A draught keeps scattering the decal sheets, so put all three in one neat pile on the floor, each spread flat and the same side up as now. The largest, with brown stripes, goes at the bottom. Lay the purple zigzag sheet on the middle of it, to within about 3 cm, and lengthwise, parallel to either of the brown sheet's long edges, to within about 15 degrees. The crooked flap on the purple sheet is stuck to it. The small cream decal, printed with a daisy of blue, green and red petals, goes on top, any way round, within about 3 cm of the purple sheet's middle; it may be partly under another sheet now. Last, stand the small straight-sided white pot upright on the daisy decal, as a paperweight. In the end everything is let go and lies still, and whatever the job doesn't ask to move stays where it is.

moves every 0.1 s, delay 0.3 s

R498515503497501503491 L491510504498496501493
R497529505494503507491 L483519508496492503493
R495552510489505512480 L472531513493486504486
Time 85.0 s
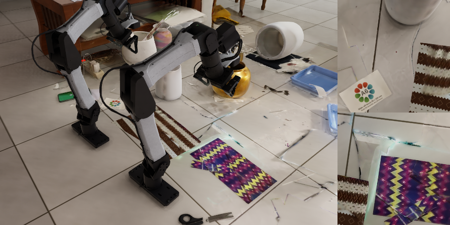C536 R540624460535587534574497433098 L451625546529591528573498431098

R495567513486508515484 L466535515492483504489
R494579514483510517477 L462539516491482505484
R493581513482512517483 L462540516491481505489
R494579510484511514479 L462542517491481506484
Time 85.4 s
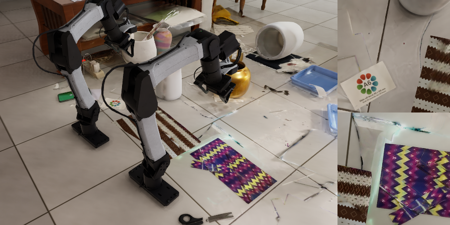C536 R538636462526593527574499432078 L445633548523594525579497439084

R495578509486511512486 L461544517490481506489
R496573505490508508493 L461544517490481507484
R496571503493506505500 L461543517490481507489
R496555500495504503500 L468535513492484506490
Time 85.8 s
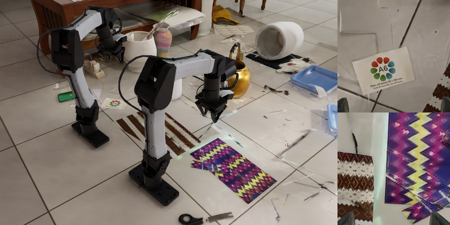C536 R536664468508599507568500427048 L431647553513597518590496457063

R497541499496503501500 L474528510493487505495
R499521499 L485515505497492503500
R499509500 L492508503499495502500
R500503501 L496503501
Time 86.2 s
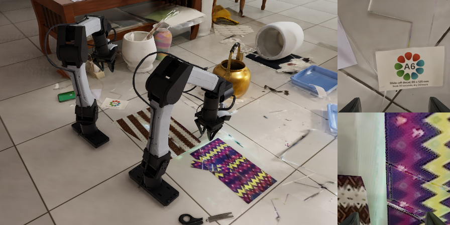C536 R536685469501600500565499424045 L421659557505599510597498474048

R501502502 L497502501
R501502501 L498502501
R501502501 L498502501
R500502500 L498502501
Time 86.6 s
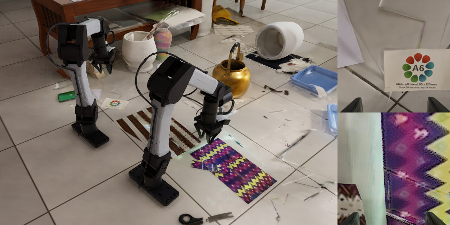C536 R535690469501600499564499423045 L417662558502600507598500480046

hold
hold
hold
hold
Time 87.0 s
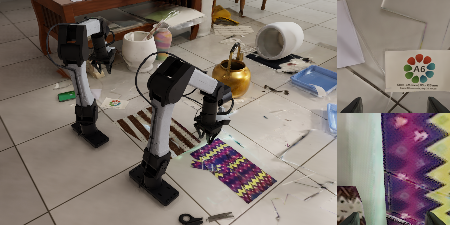C536 R535690469502600498563498423045 L417663558501600508598500481046

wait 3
R502509500501500501493
R503518499501500501493
R501519497
R500515496
R501510498
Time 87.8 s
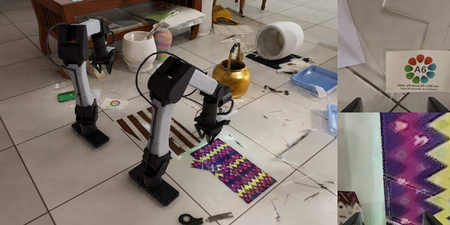C536 R536692470503600499563497423040 L417663559501600507598500481046

R501509499
R500506498
R501502498
R501502498
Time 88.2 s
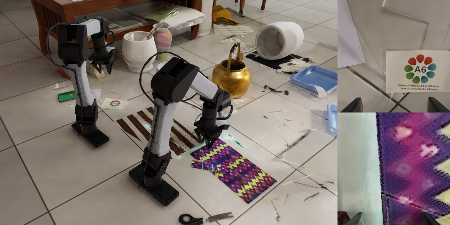C536 R536697469502600498563497423039 L417663559501600507598500481046

R501501498
R500501498500500501461
R501501498500500501461
R499502499501499502485
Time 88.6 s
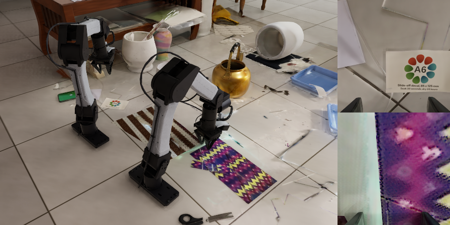C536 R536698469502600498563497423039 L417663559501600507598500481046

R499502499500499501492
R499502499500499501492
R499501499500500501492
R499495498
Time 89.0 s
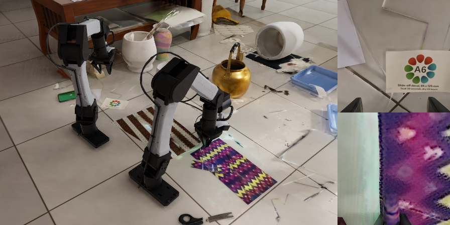C536 R536698469502600498563497423008 L417663559501600507598500481046

R500489498
R498477502
R498466506
R503468511503500497492
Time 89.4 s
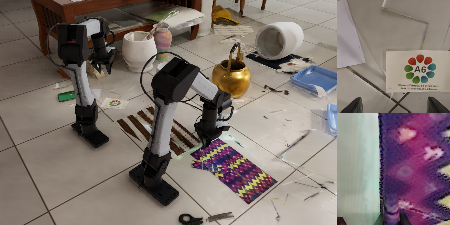C536 R536698469502600499564498423008 L417663559501600507598500481046

R511472516506501493492
R509478514506500494492
R507481512505501495492
R507481512505501495492
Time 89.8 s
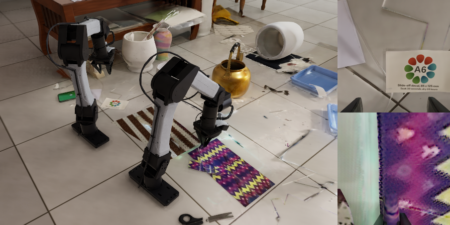C536 R534695467497600494564497423008 L417663559501600507598500481046

R507481512505501495492
R505484510504500495492
R503490506502500497492
R500496502
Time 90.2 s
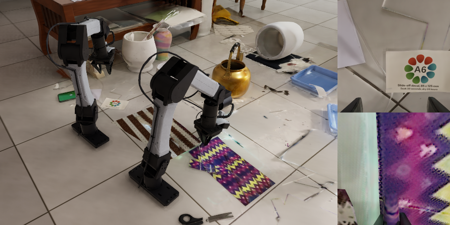C536 R535693468499600496564497423008 L417663559501600507598500481046

hold
hold
hold
hold
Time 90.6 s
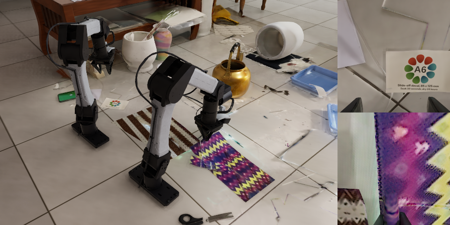C536 R536689470502600499563498423008 L417663559501600507598500481046

R488494505
R475487510
R454482519
R441481524501500499492
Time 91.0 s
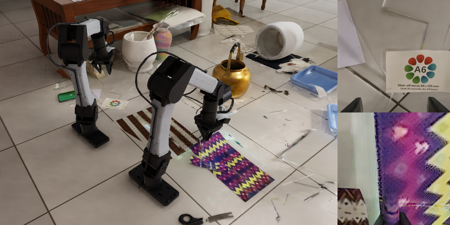C536 R536689470502600499563498423008 L417663559501600507598500481046

R430489526501500500492
R426498525499501501492
R426505527498503501492
R429509530497505501492
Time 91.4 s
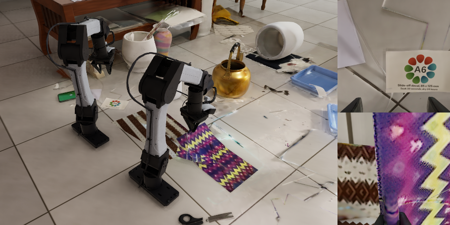C536 R519683478503600500569498427008 L417663559501600507598500481046

R437510542497507501492
R442512550497508501492
R447515554497508500492
R450518554497507500492
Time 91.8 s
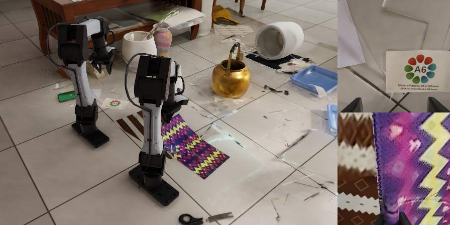C536 R493681490503600502573499432008 L417663559501600507598500481046

R458524548497506500492
R465529541497506500492
R471532533497505500492
R474534529497504500492
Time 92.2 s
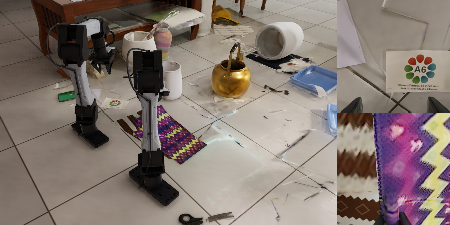C536 R473684509502600501572499430008 L417663559501600507598500481046

R481531519497503500492
R488527512497502499492
R495520504497502499492
R499515501497501499492
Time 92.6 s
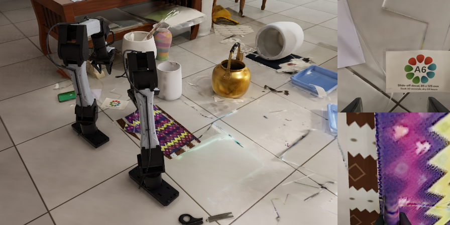C536 R463691522502600501570499428008 L417663559501600507598500481046

R501513499497501499492
R502513499497500499492
R502514498497500499492
R502514498497500499492
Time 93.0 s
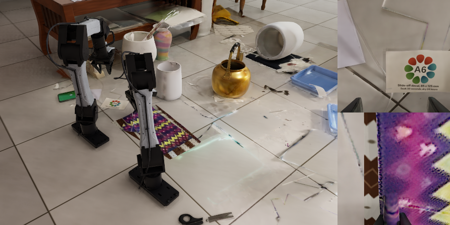C536 R460693524502600501569499427008 L417663559501600507598500481046

R502512497497500499492
R502507498
R501503499
R501502500
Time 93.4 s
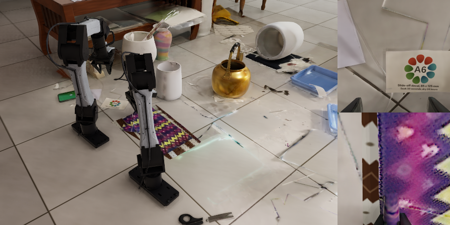C536 R460695524502600499569498427008 L417663559501600507598500481046

R501502500
R501502500
hold
hold
hold
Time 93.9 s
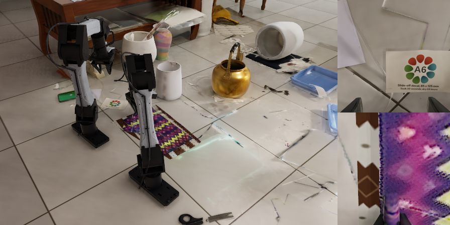C536 R460697524503600498569497427008 L417663559501600507598500481046

R501501500500500500514
R501501500500500500512
R501500500500500500509
hold
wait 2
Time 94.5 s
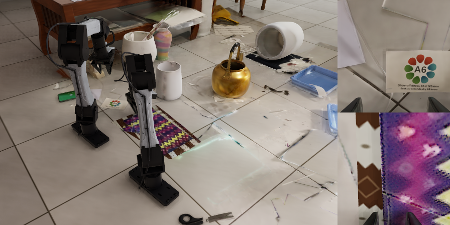C536 R460697524503600498569497427019 L417663559501600507598500481046

R501486499
R501472499
R510453493
R518438490504500501500
R535433476505500501500
R548432468508499502500
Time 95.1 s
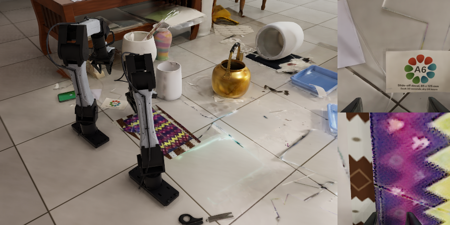C536 R461695522503600494569494428019 L417663559501600507598500481046

R556441455506498501500
R557451448503497501500
R555457446504495501500 L508507494498500500500
R554459446507494501500 L515514489496500500500
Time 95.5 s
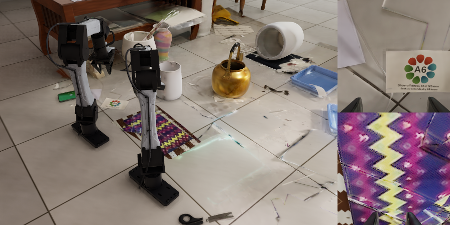C536 R473677514503600497567496426019 L417663559501600507598500481046

R554459446512492501516 L525524482494500501500
R552461446515490502516 L533529478492500501500
R551463446518487503527 L535533475492499502500
R548466447521485504520 L534535476492497502500
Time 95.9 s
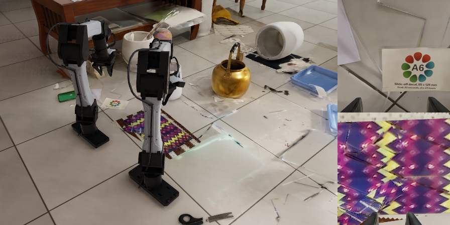C536 R494664498503600502565500424023 L419666557501600505598500481046

R546468448524482504528 L529537478494496502500
R542469450527479504520 L525538480495496502500
R538469456529477504526 L518532484497496502500
R536467463532476502518 L513526487498497502500
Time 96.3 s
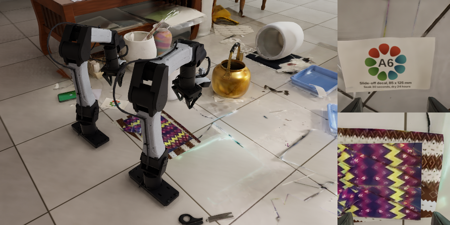C536 R517652478503598521565514425059 L431677550500600497598499478046

R530466481531478498515 L507515492499497501500
R524470493528480495508 L503507495
R509476503520484494500 L502502497
R502481508515489494500 L502501498
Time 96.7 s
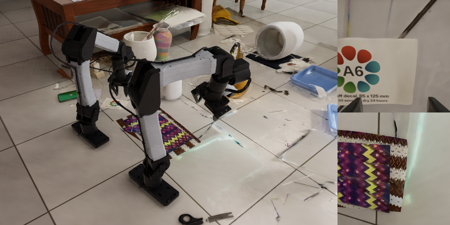C536 R534645457493591541567534435091 L437688546500600494598499481046

R497484509510493495500 L502501498
R497486507508496497500 L502501498
R497487506507497498500 L501501498
R497487505506498498500
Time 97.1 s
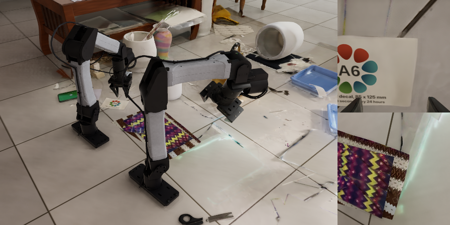C536 R539642455489585552575541449097 L437688545499600494598499483046

R498490504505499498500
R498493502503500499500
R498495501
R499496500
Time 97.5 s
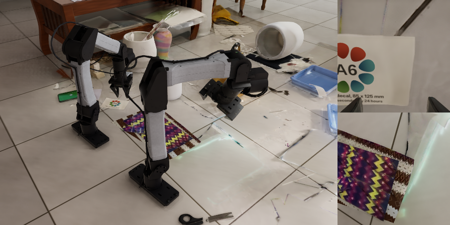C536 R538640456488582556578542454097 L438689545499600493598500482046

R499497500
R499498499
hold
hold
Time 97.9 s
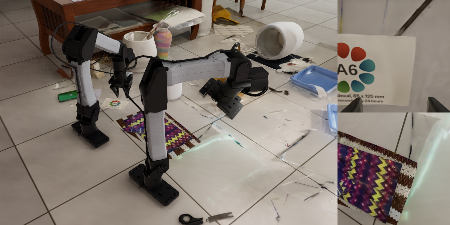C536 R538639456488581558578543455097 L437689545499600494598500482046

hold
hold
L503508499
L505517497
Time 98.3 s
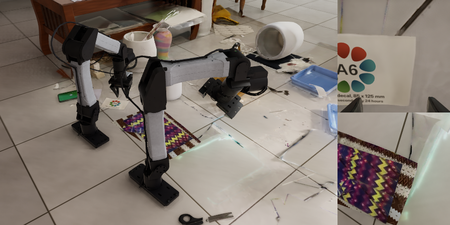C536 R538638456489581558578543455097 L437689545499600494598500482046

L506523495
L505523494
L503517496
L502512497
L501509499
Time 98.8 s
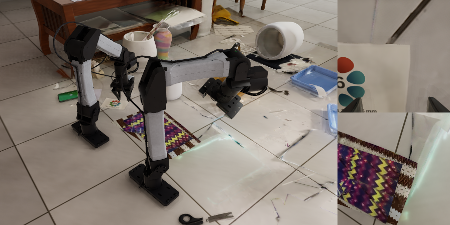C536 R538638456489581558578543455097 L439694544499600494598500481046

L500509500
L500506500
L499503499
L499503499
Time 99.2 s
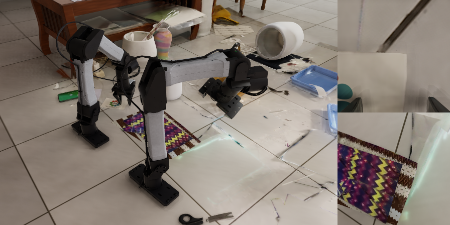C536 R538638456489581558578543455097 L440699543499600494598500482046

L499503499
L499503499499500501460
L499503499499500501460
L501503498498500499477
L498503497498500500492
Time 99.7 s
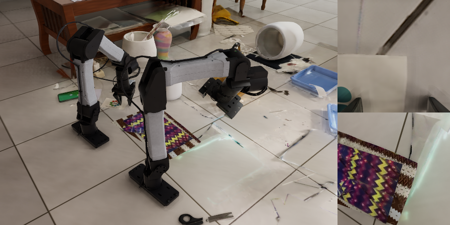C536 R538638456489581558578543455097 L440699543499600494598500482046

L498503497498500500492
L498503497498500500492
L498497497
L498491497
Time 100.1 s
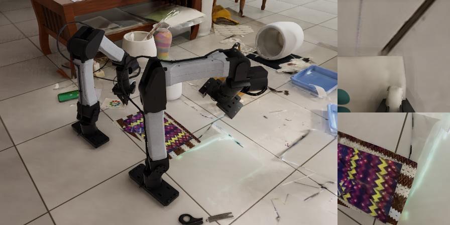C536 R538638456489581558578543455097 L440699544499600495598500481008

L502479497
L506467498
L509470506503500498492
L513474514507500495492
L510480512507499495492
L508483509506500496492
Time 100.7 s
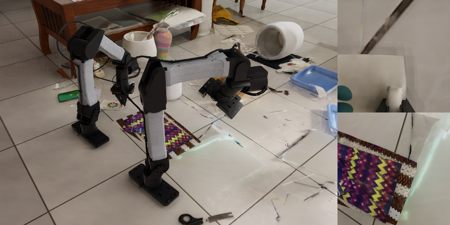C536 R538638456489581557578543455097 L438698540494599487598503481008

L508483509506500496492
L508483509505500496492
L507485509504500497492
L505491506503500498492
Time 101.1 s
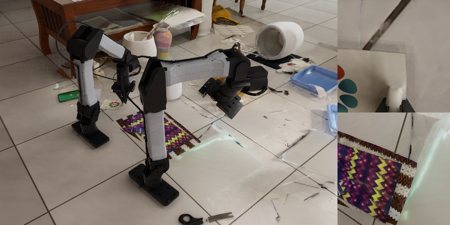C536 R538638456489581557578543455097 L440695541495599490598503481008

L502497501
hold
hold
hold
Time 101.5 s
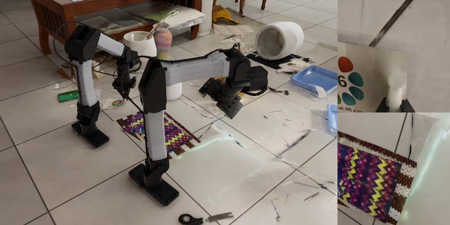C536 R538638456489581557578543455097 L441691544498600494598501482008

hold
L507495490
L515489479
L529485463500506500492
L538485452500509499492
L543493443500517500492
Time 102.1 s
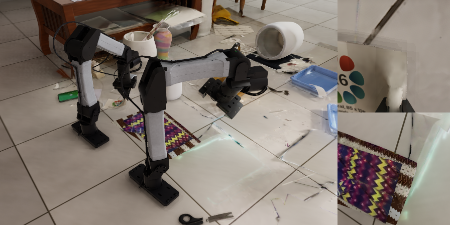C536 R538638456489581557578543455097 L443690542498600494598501480008

L544500440499522500492
L543505438499527501492
L543507438499529502492
L543510441499527502492
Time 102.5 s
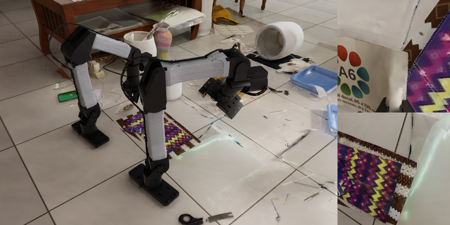C536 R538638456489581557578543455097 L458685526498600496592500462008

L543513445499524502492
L539518454499515502492
L537522460499508501492
L531525466
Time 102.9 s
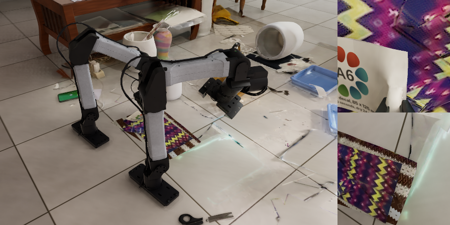C536 R538638456489581557578543455097 L472685508496600496575500434008

L527526470
L519523479500497502492
L513521487500496502492
L506515494500497502492
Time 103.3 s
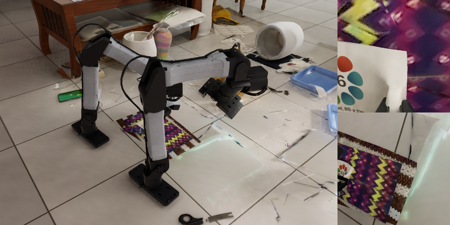C536 R538638456489581557578543455097 L486691492496600497563500422008

L504511498
L503508500
L503508500
L503508500
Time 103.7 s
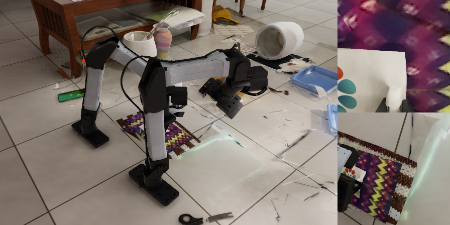C536 R538638456489581557578543455097 L490695487496600497565500424008

L502509500
L501507500
L500504500
hold
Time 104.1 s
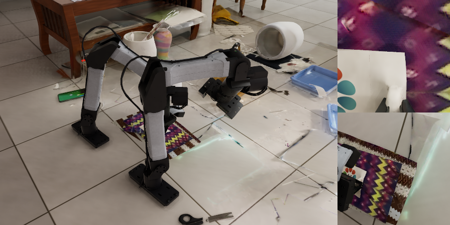C536 R538638456489581557578543455097 L490696487495600497565501424008

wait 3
L500500500500500500514
L500500500500500500512
L500500500500500500509
hold
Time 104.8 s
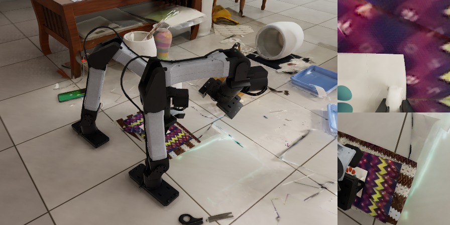C536 R538638456489581557578543455097 L490697487494600497565501424008

hold
hold
L500487500
L500474501
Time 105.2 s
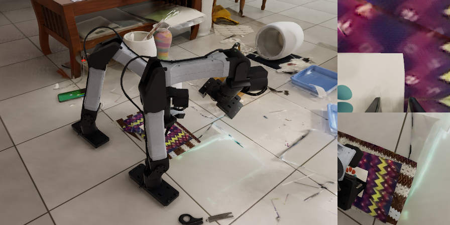C536 R538638456489581557578543455097 L490697487494600497565501424019

L502454508500501498500
L505440515500503494500
L510432532501508489511
L513432547502512485511
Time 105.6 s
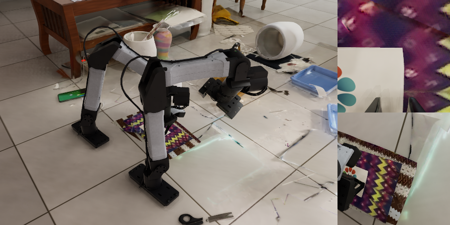C536 R538638456489581557578543455097 L490694487492600497565503424019

L511438557503515485513
L508442559504518486509
L508447560504519488513
L508450560504519488509
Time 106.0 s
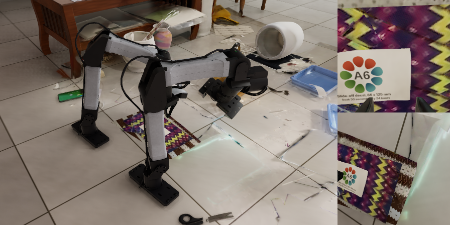C536 R538638456489581557578543455097 L494675497500600497563497422032

L508459562503518490507
L508471563502517493500
L509485565501515497500
L510491565500513498500
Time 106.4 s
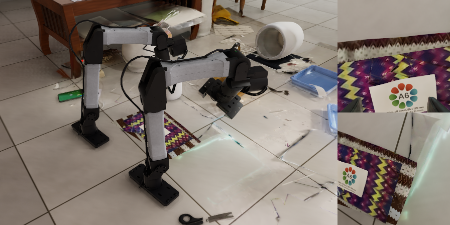C536 R538638456489581557578543455097 L498658520514599501553493415047

L511495565500511498500
L510498564500509498500
L507500549500507499500
L506501535500506499500
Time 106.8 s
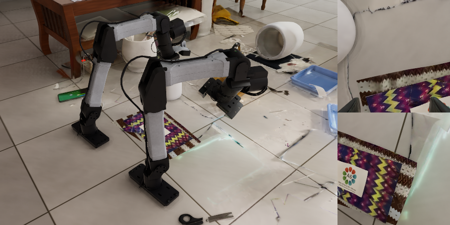C536 R538638456489581557578543455097 L501652540518598501546493412049

L503500517499505499500
L502499506500505498500
L499499500499504499500
L498498498
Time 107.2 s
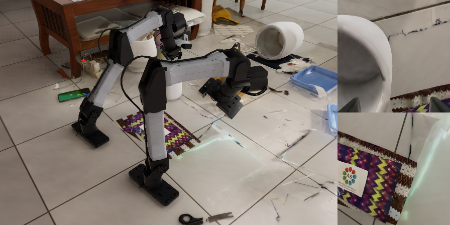C536 R538638456489581557578543455097 L504652561518598501543493410049

L498498499
L497500499
L498502500
L497503500
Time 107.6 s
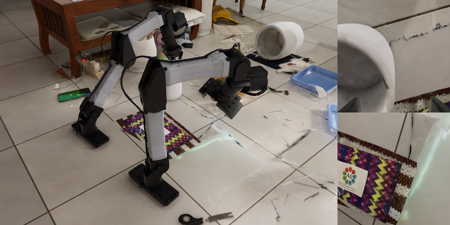C536 R538638456489581557578543455097 L505652561519598501540493409049

L498503500
L498503499
L498503499
L498503499
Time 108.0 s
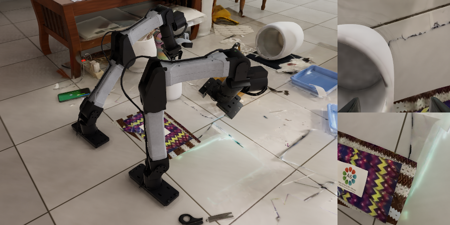C536 R538638456489581557578543455097 L505651561520598500539492408049

hold
hold
L500498500
L500497500
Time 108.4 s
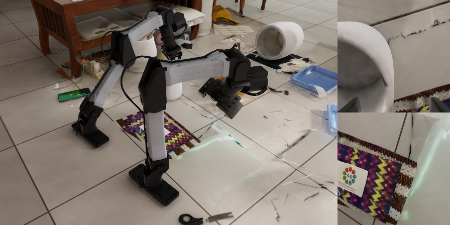C536 R538638456489581557578543455097 L505652561519598499539492408049

L500497500
L500497500
L500497500
L500498500
L500498500
L500498500
L500498500
L500498500
L500498500
L500510500499499502500
L500523500499499504500
L500534499498499506500
L498535498498499507500
L497526499500499505500
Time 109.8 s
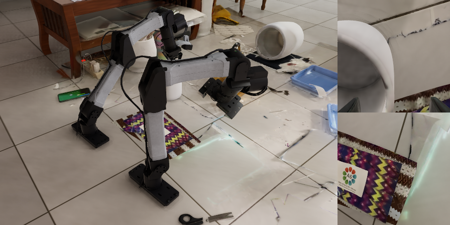C536 R538638456489581557578543455097 L505654561518598498539491408049

L498520500501500503500
L498516499
L499511499503500501500
L499502499503500500500
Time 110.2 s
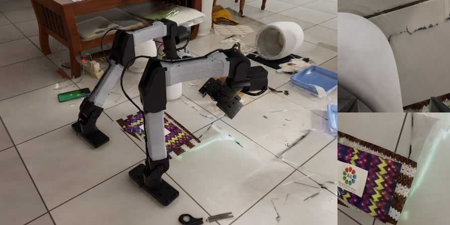C536 R538638456489581557578543455097 L505669562511599493540489409049

L499494499504500500500
L501490500504500499460
L501489500504500499460
L501490500503500499472
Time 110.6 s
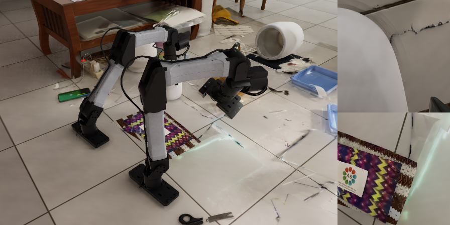C536 R538638456489581557578543455097 L504676561509599492540489409049

L501491501504500500487
L501491501504500500488
L501491501504500500488
L501491501504501500490
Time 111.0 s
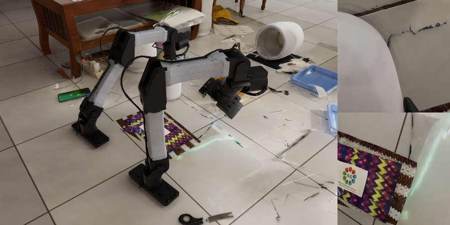C536 R538638456489581557578543455097 L504676561510599491541488410013

L500492501503501499490
L500487502
L500482502
L500471503
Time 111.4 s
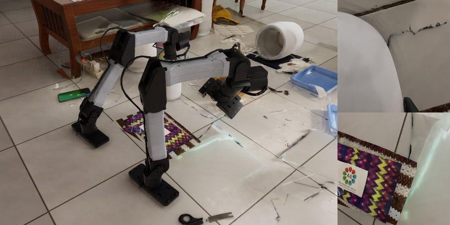C536 R538638456489581557578543455097 L504676561509599492541489409013

L503460505503500497490
L509467510505500495490
L511483512505500495490
L507501508
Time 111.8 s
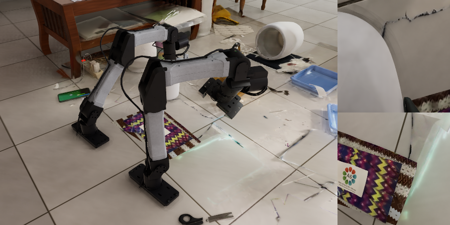C536 R538638456489581557578543455097 L502674559506599490541489409013

L505506505
L505505506
L505505506
L504504505
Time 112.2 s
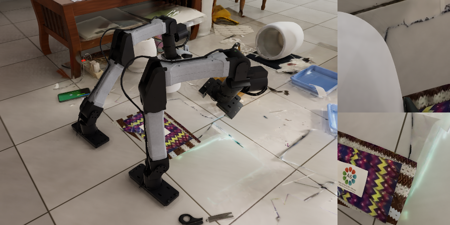C536 R538638456489581557578543455097 L503664560510599494541491409013

L502501503
L501498503
L501497502
L500499501
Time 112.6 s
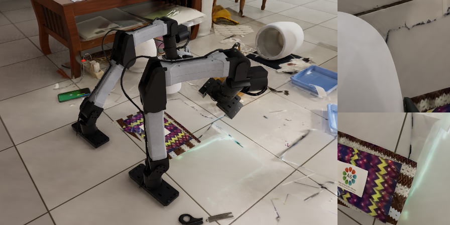C536 R538638456489581557578543455097 L504666561509599494541490409013

L499501501
hold
L497497489
L495493479
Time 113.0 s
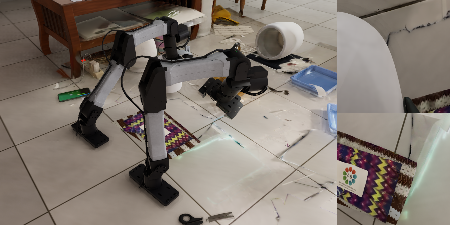C536 R538638456489581557578543455097 L505665561510599495541491409013

L490487458
L487472440
L486463429503499495490
L485464426504498493490
L482475426502497495490
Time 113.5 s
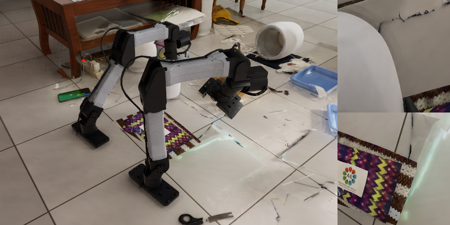C536 R538638456489581557578543455097 L503671554504600491540490409013

L479488428501495498490
L478497429500494500490
L479498431500494500490
L479497431500494500490
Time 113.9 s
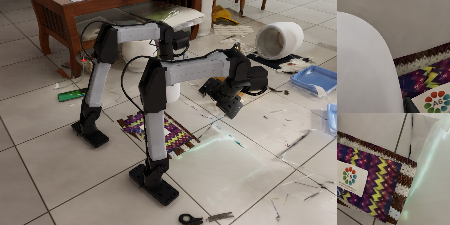C536 R538638456489581557578543455097 L500662530510599494536491407013

L480496432501494499490
L480498439501493499490
L481500445501492499490
L484508465501492500490
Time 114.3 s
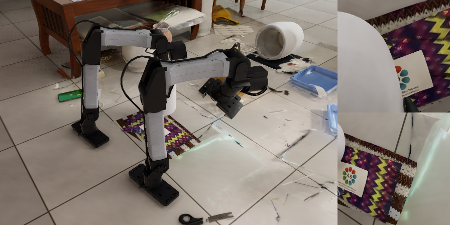C536 R538638456489581557578543455097 L496662508508599493535491407013

L487514481502492500490
L490522495502493501490
L490526502503495501490
L490523503502497501490
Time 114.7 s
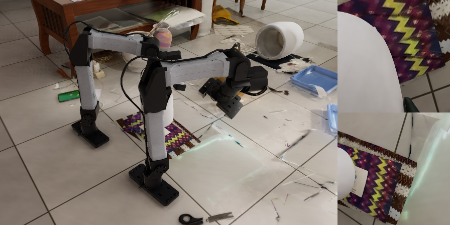C536 R538638456489581557578543455097 L492662486510599493535489407013

L490517502502498501490
L491512501
L492511502
L492508501
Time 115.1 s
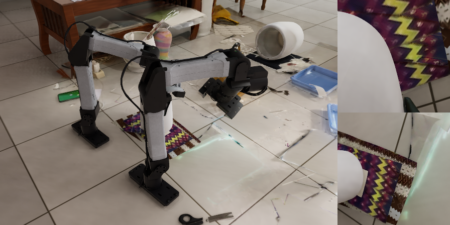C536 R538638456489581557578543455097 L491669485510599494539490409013

L491506501
L491504501
L491503501
L491503501
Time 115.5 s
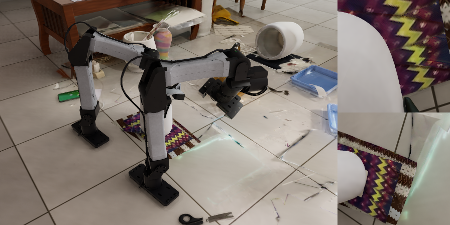C536 R538638456489581557578543455097 L491672485511599494540490409013

L492502501
L494501501
L496500501
L498500501
hold
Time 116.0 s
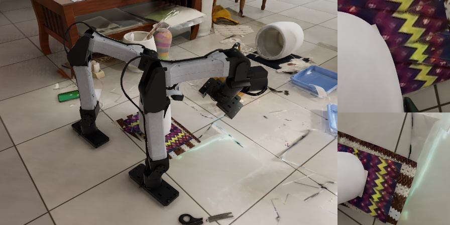C536 R538638456489581557578543455097 L490672485510599495540491409013

hold
hold
L500503500
L499505500
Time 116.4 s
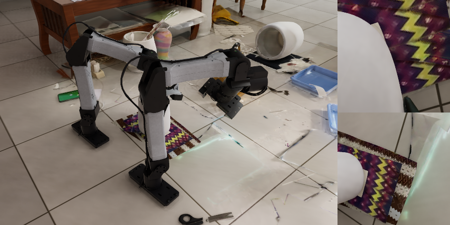C536 R538638456489581557578543455097 L489672485510599496540492409013

L500505500
L500503500
L501501500500500500533
L501500500500500500533
L501501498499500501522
L501507495497500503500
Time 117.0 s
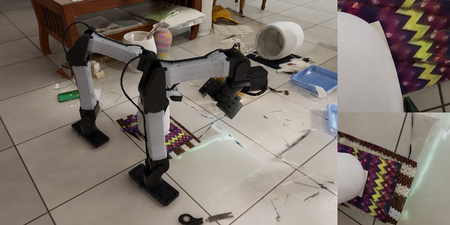C536 R538638456489581557578543455097 L489673486510599496541492409017

L501509494497501504500
L501509494497501504500
L498493495497501503500
L495476497497500502500
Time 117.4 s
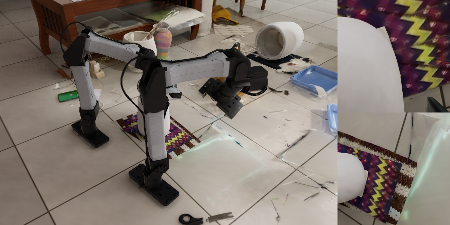C536 R538638456489581557578543455097 L489671487513599499541493409044

L493456498
L493445499
L490445508498499495507
L486448516497498492507
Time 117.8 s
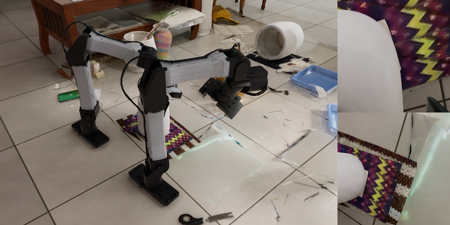C536 R538638456489581557578543455097 L488668486508600498541495409044

L473459538496495487524
L463467556495493482521
L454475563494493482529
L454481559494497482519
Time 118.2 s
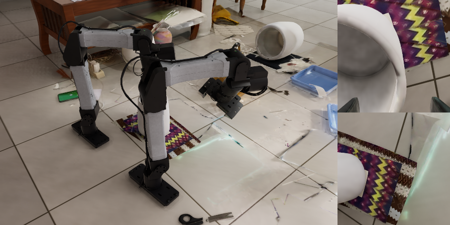C536 R538638456489581557578543455097 L485653488510599497542493409050

L466491541494502487516
L476496524495506490509
L488501505495509494505
L493502496496508496500
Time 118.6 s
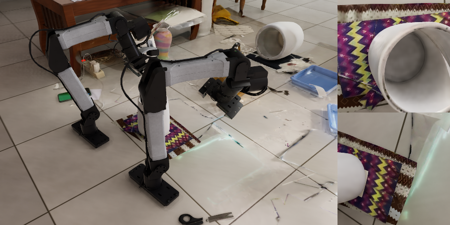C536 R538638456489581557578543455097 L469641514533594498555479420091

L496503491497506498500
L496504492497504499500
L495505493497502500500
L495505494497501500500
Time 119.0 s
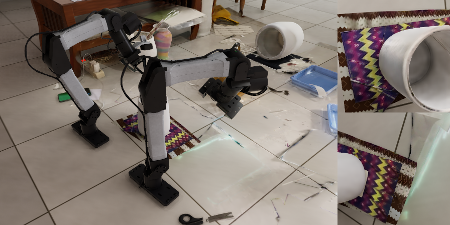C536 R538638456489581557578543455097 L466640519539592495551474418097

L496503496
L498502498
hold
hold
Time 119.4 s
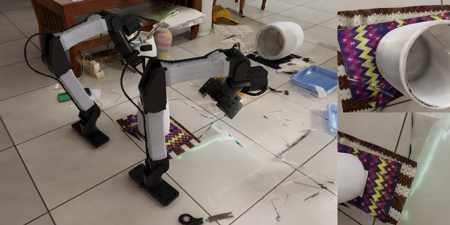C536 R538638456489581557578543455097 L466641518539592493549473417097

hold
hold
hold
hold
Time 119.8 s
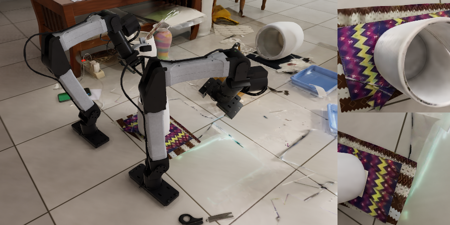C536 R538638456489581557578543455097 L465642517539592491548471417097

hold
hold
hold
hold
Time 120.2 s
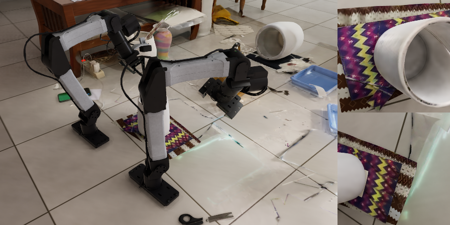C536 R538638456489581557578543455097 L465642517539592491548471417097

hold
hold
hold
hold
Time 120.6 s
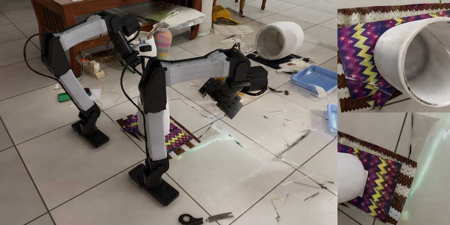C536 R538638456489581557578543455097 L465642517539592491548471417097

hold
hold
hold
hold
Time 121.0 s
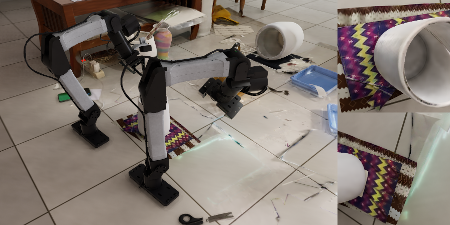C536 R538638456489581557578543455097 L465642517539592491548471417097

done
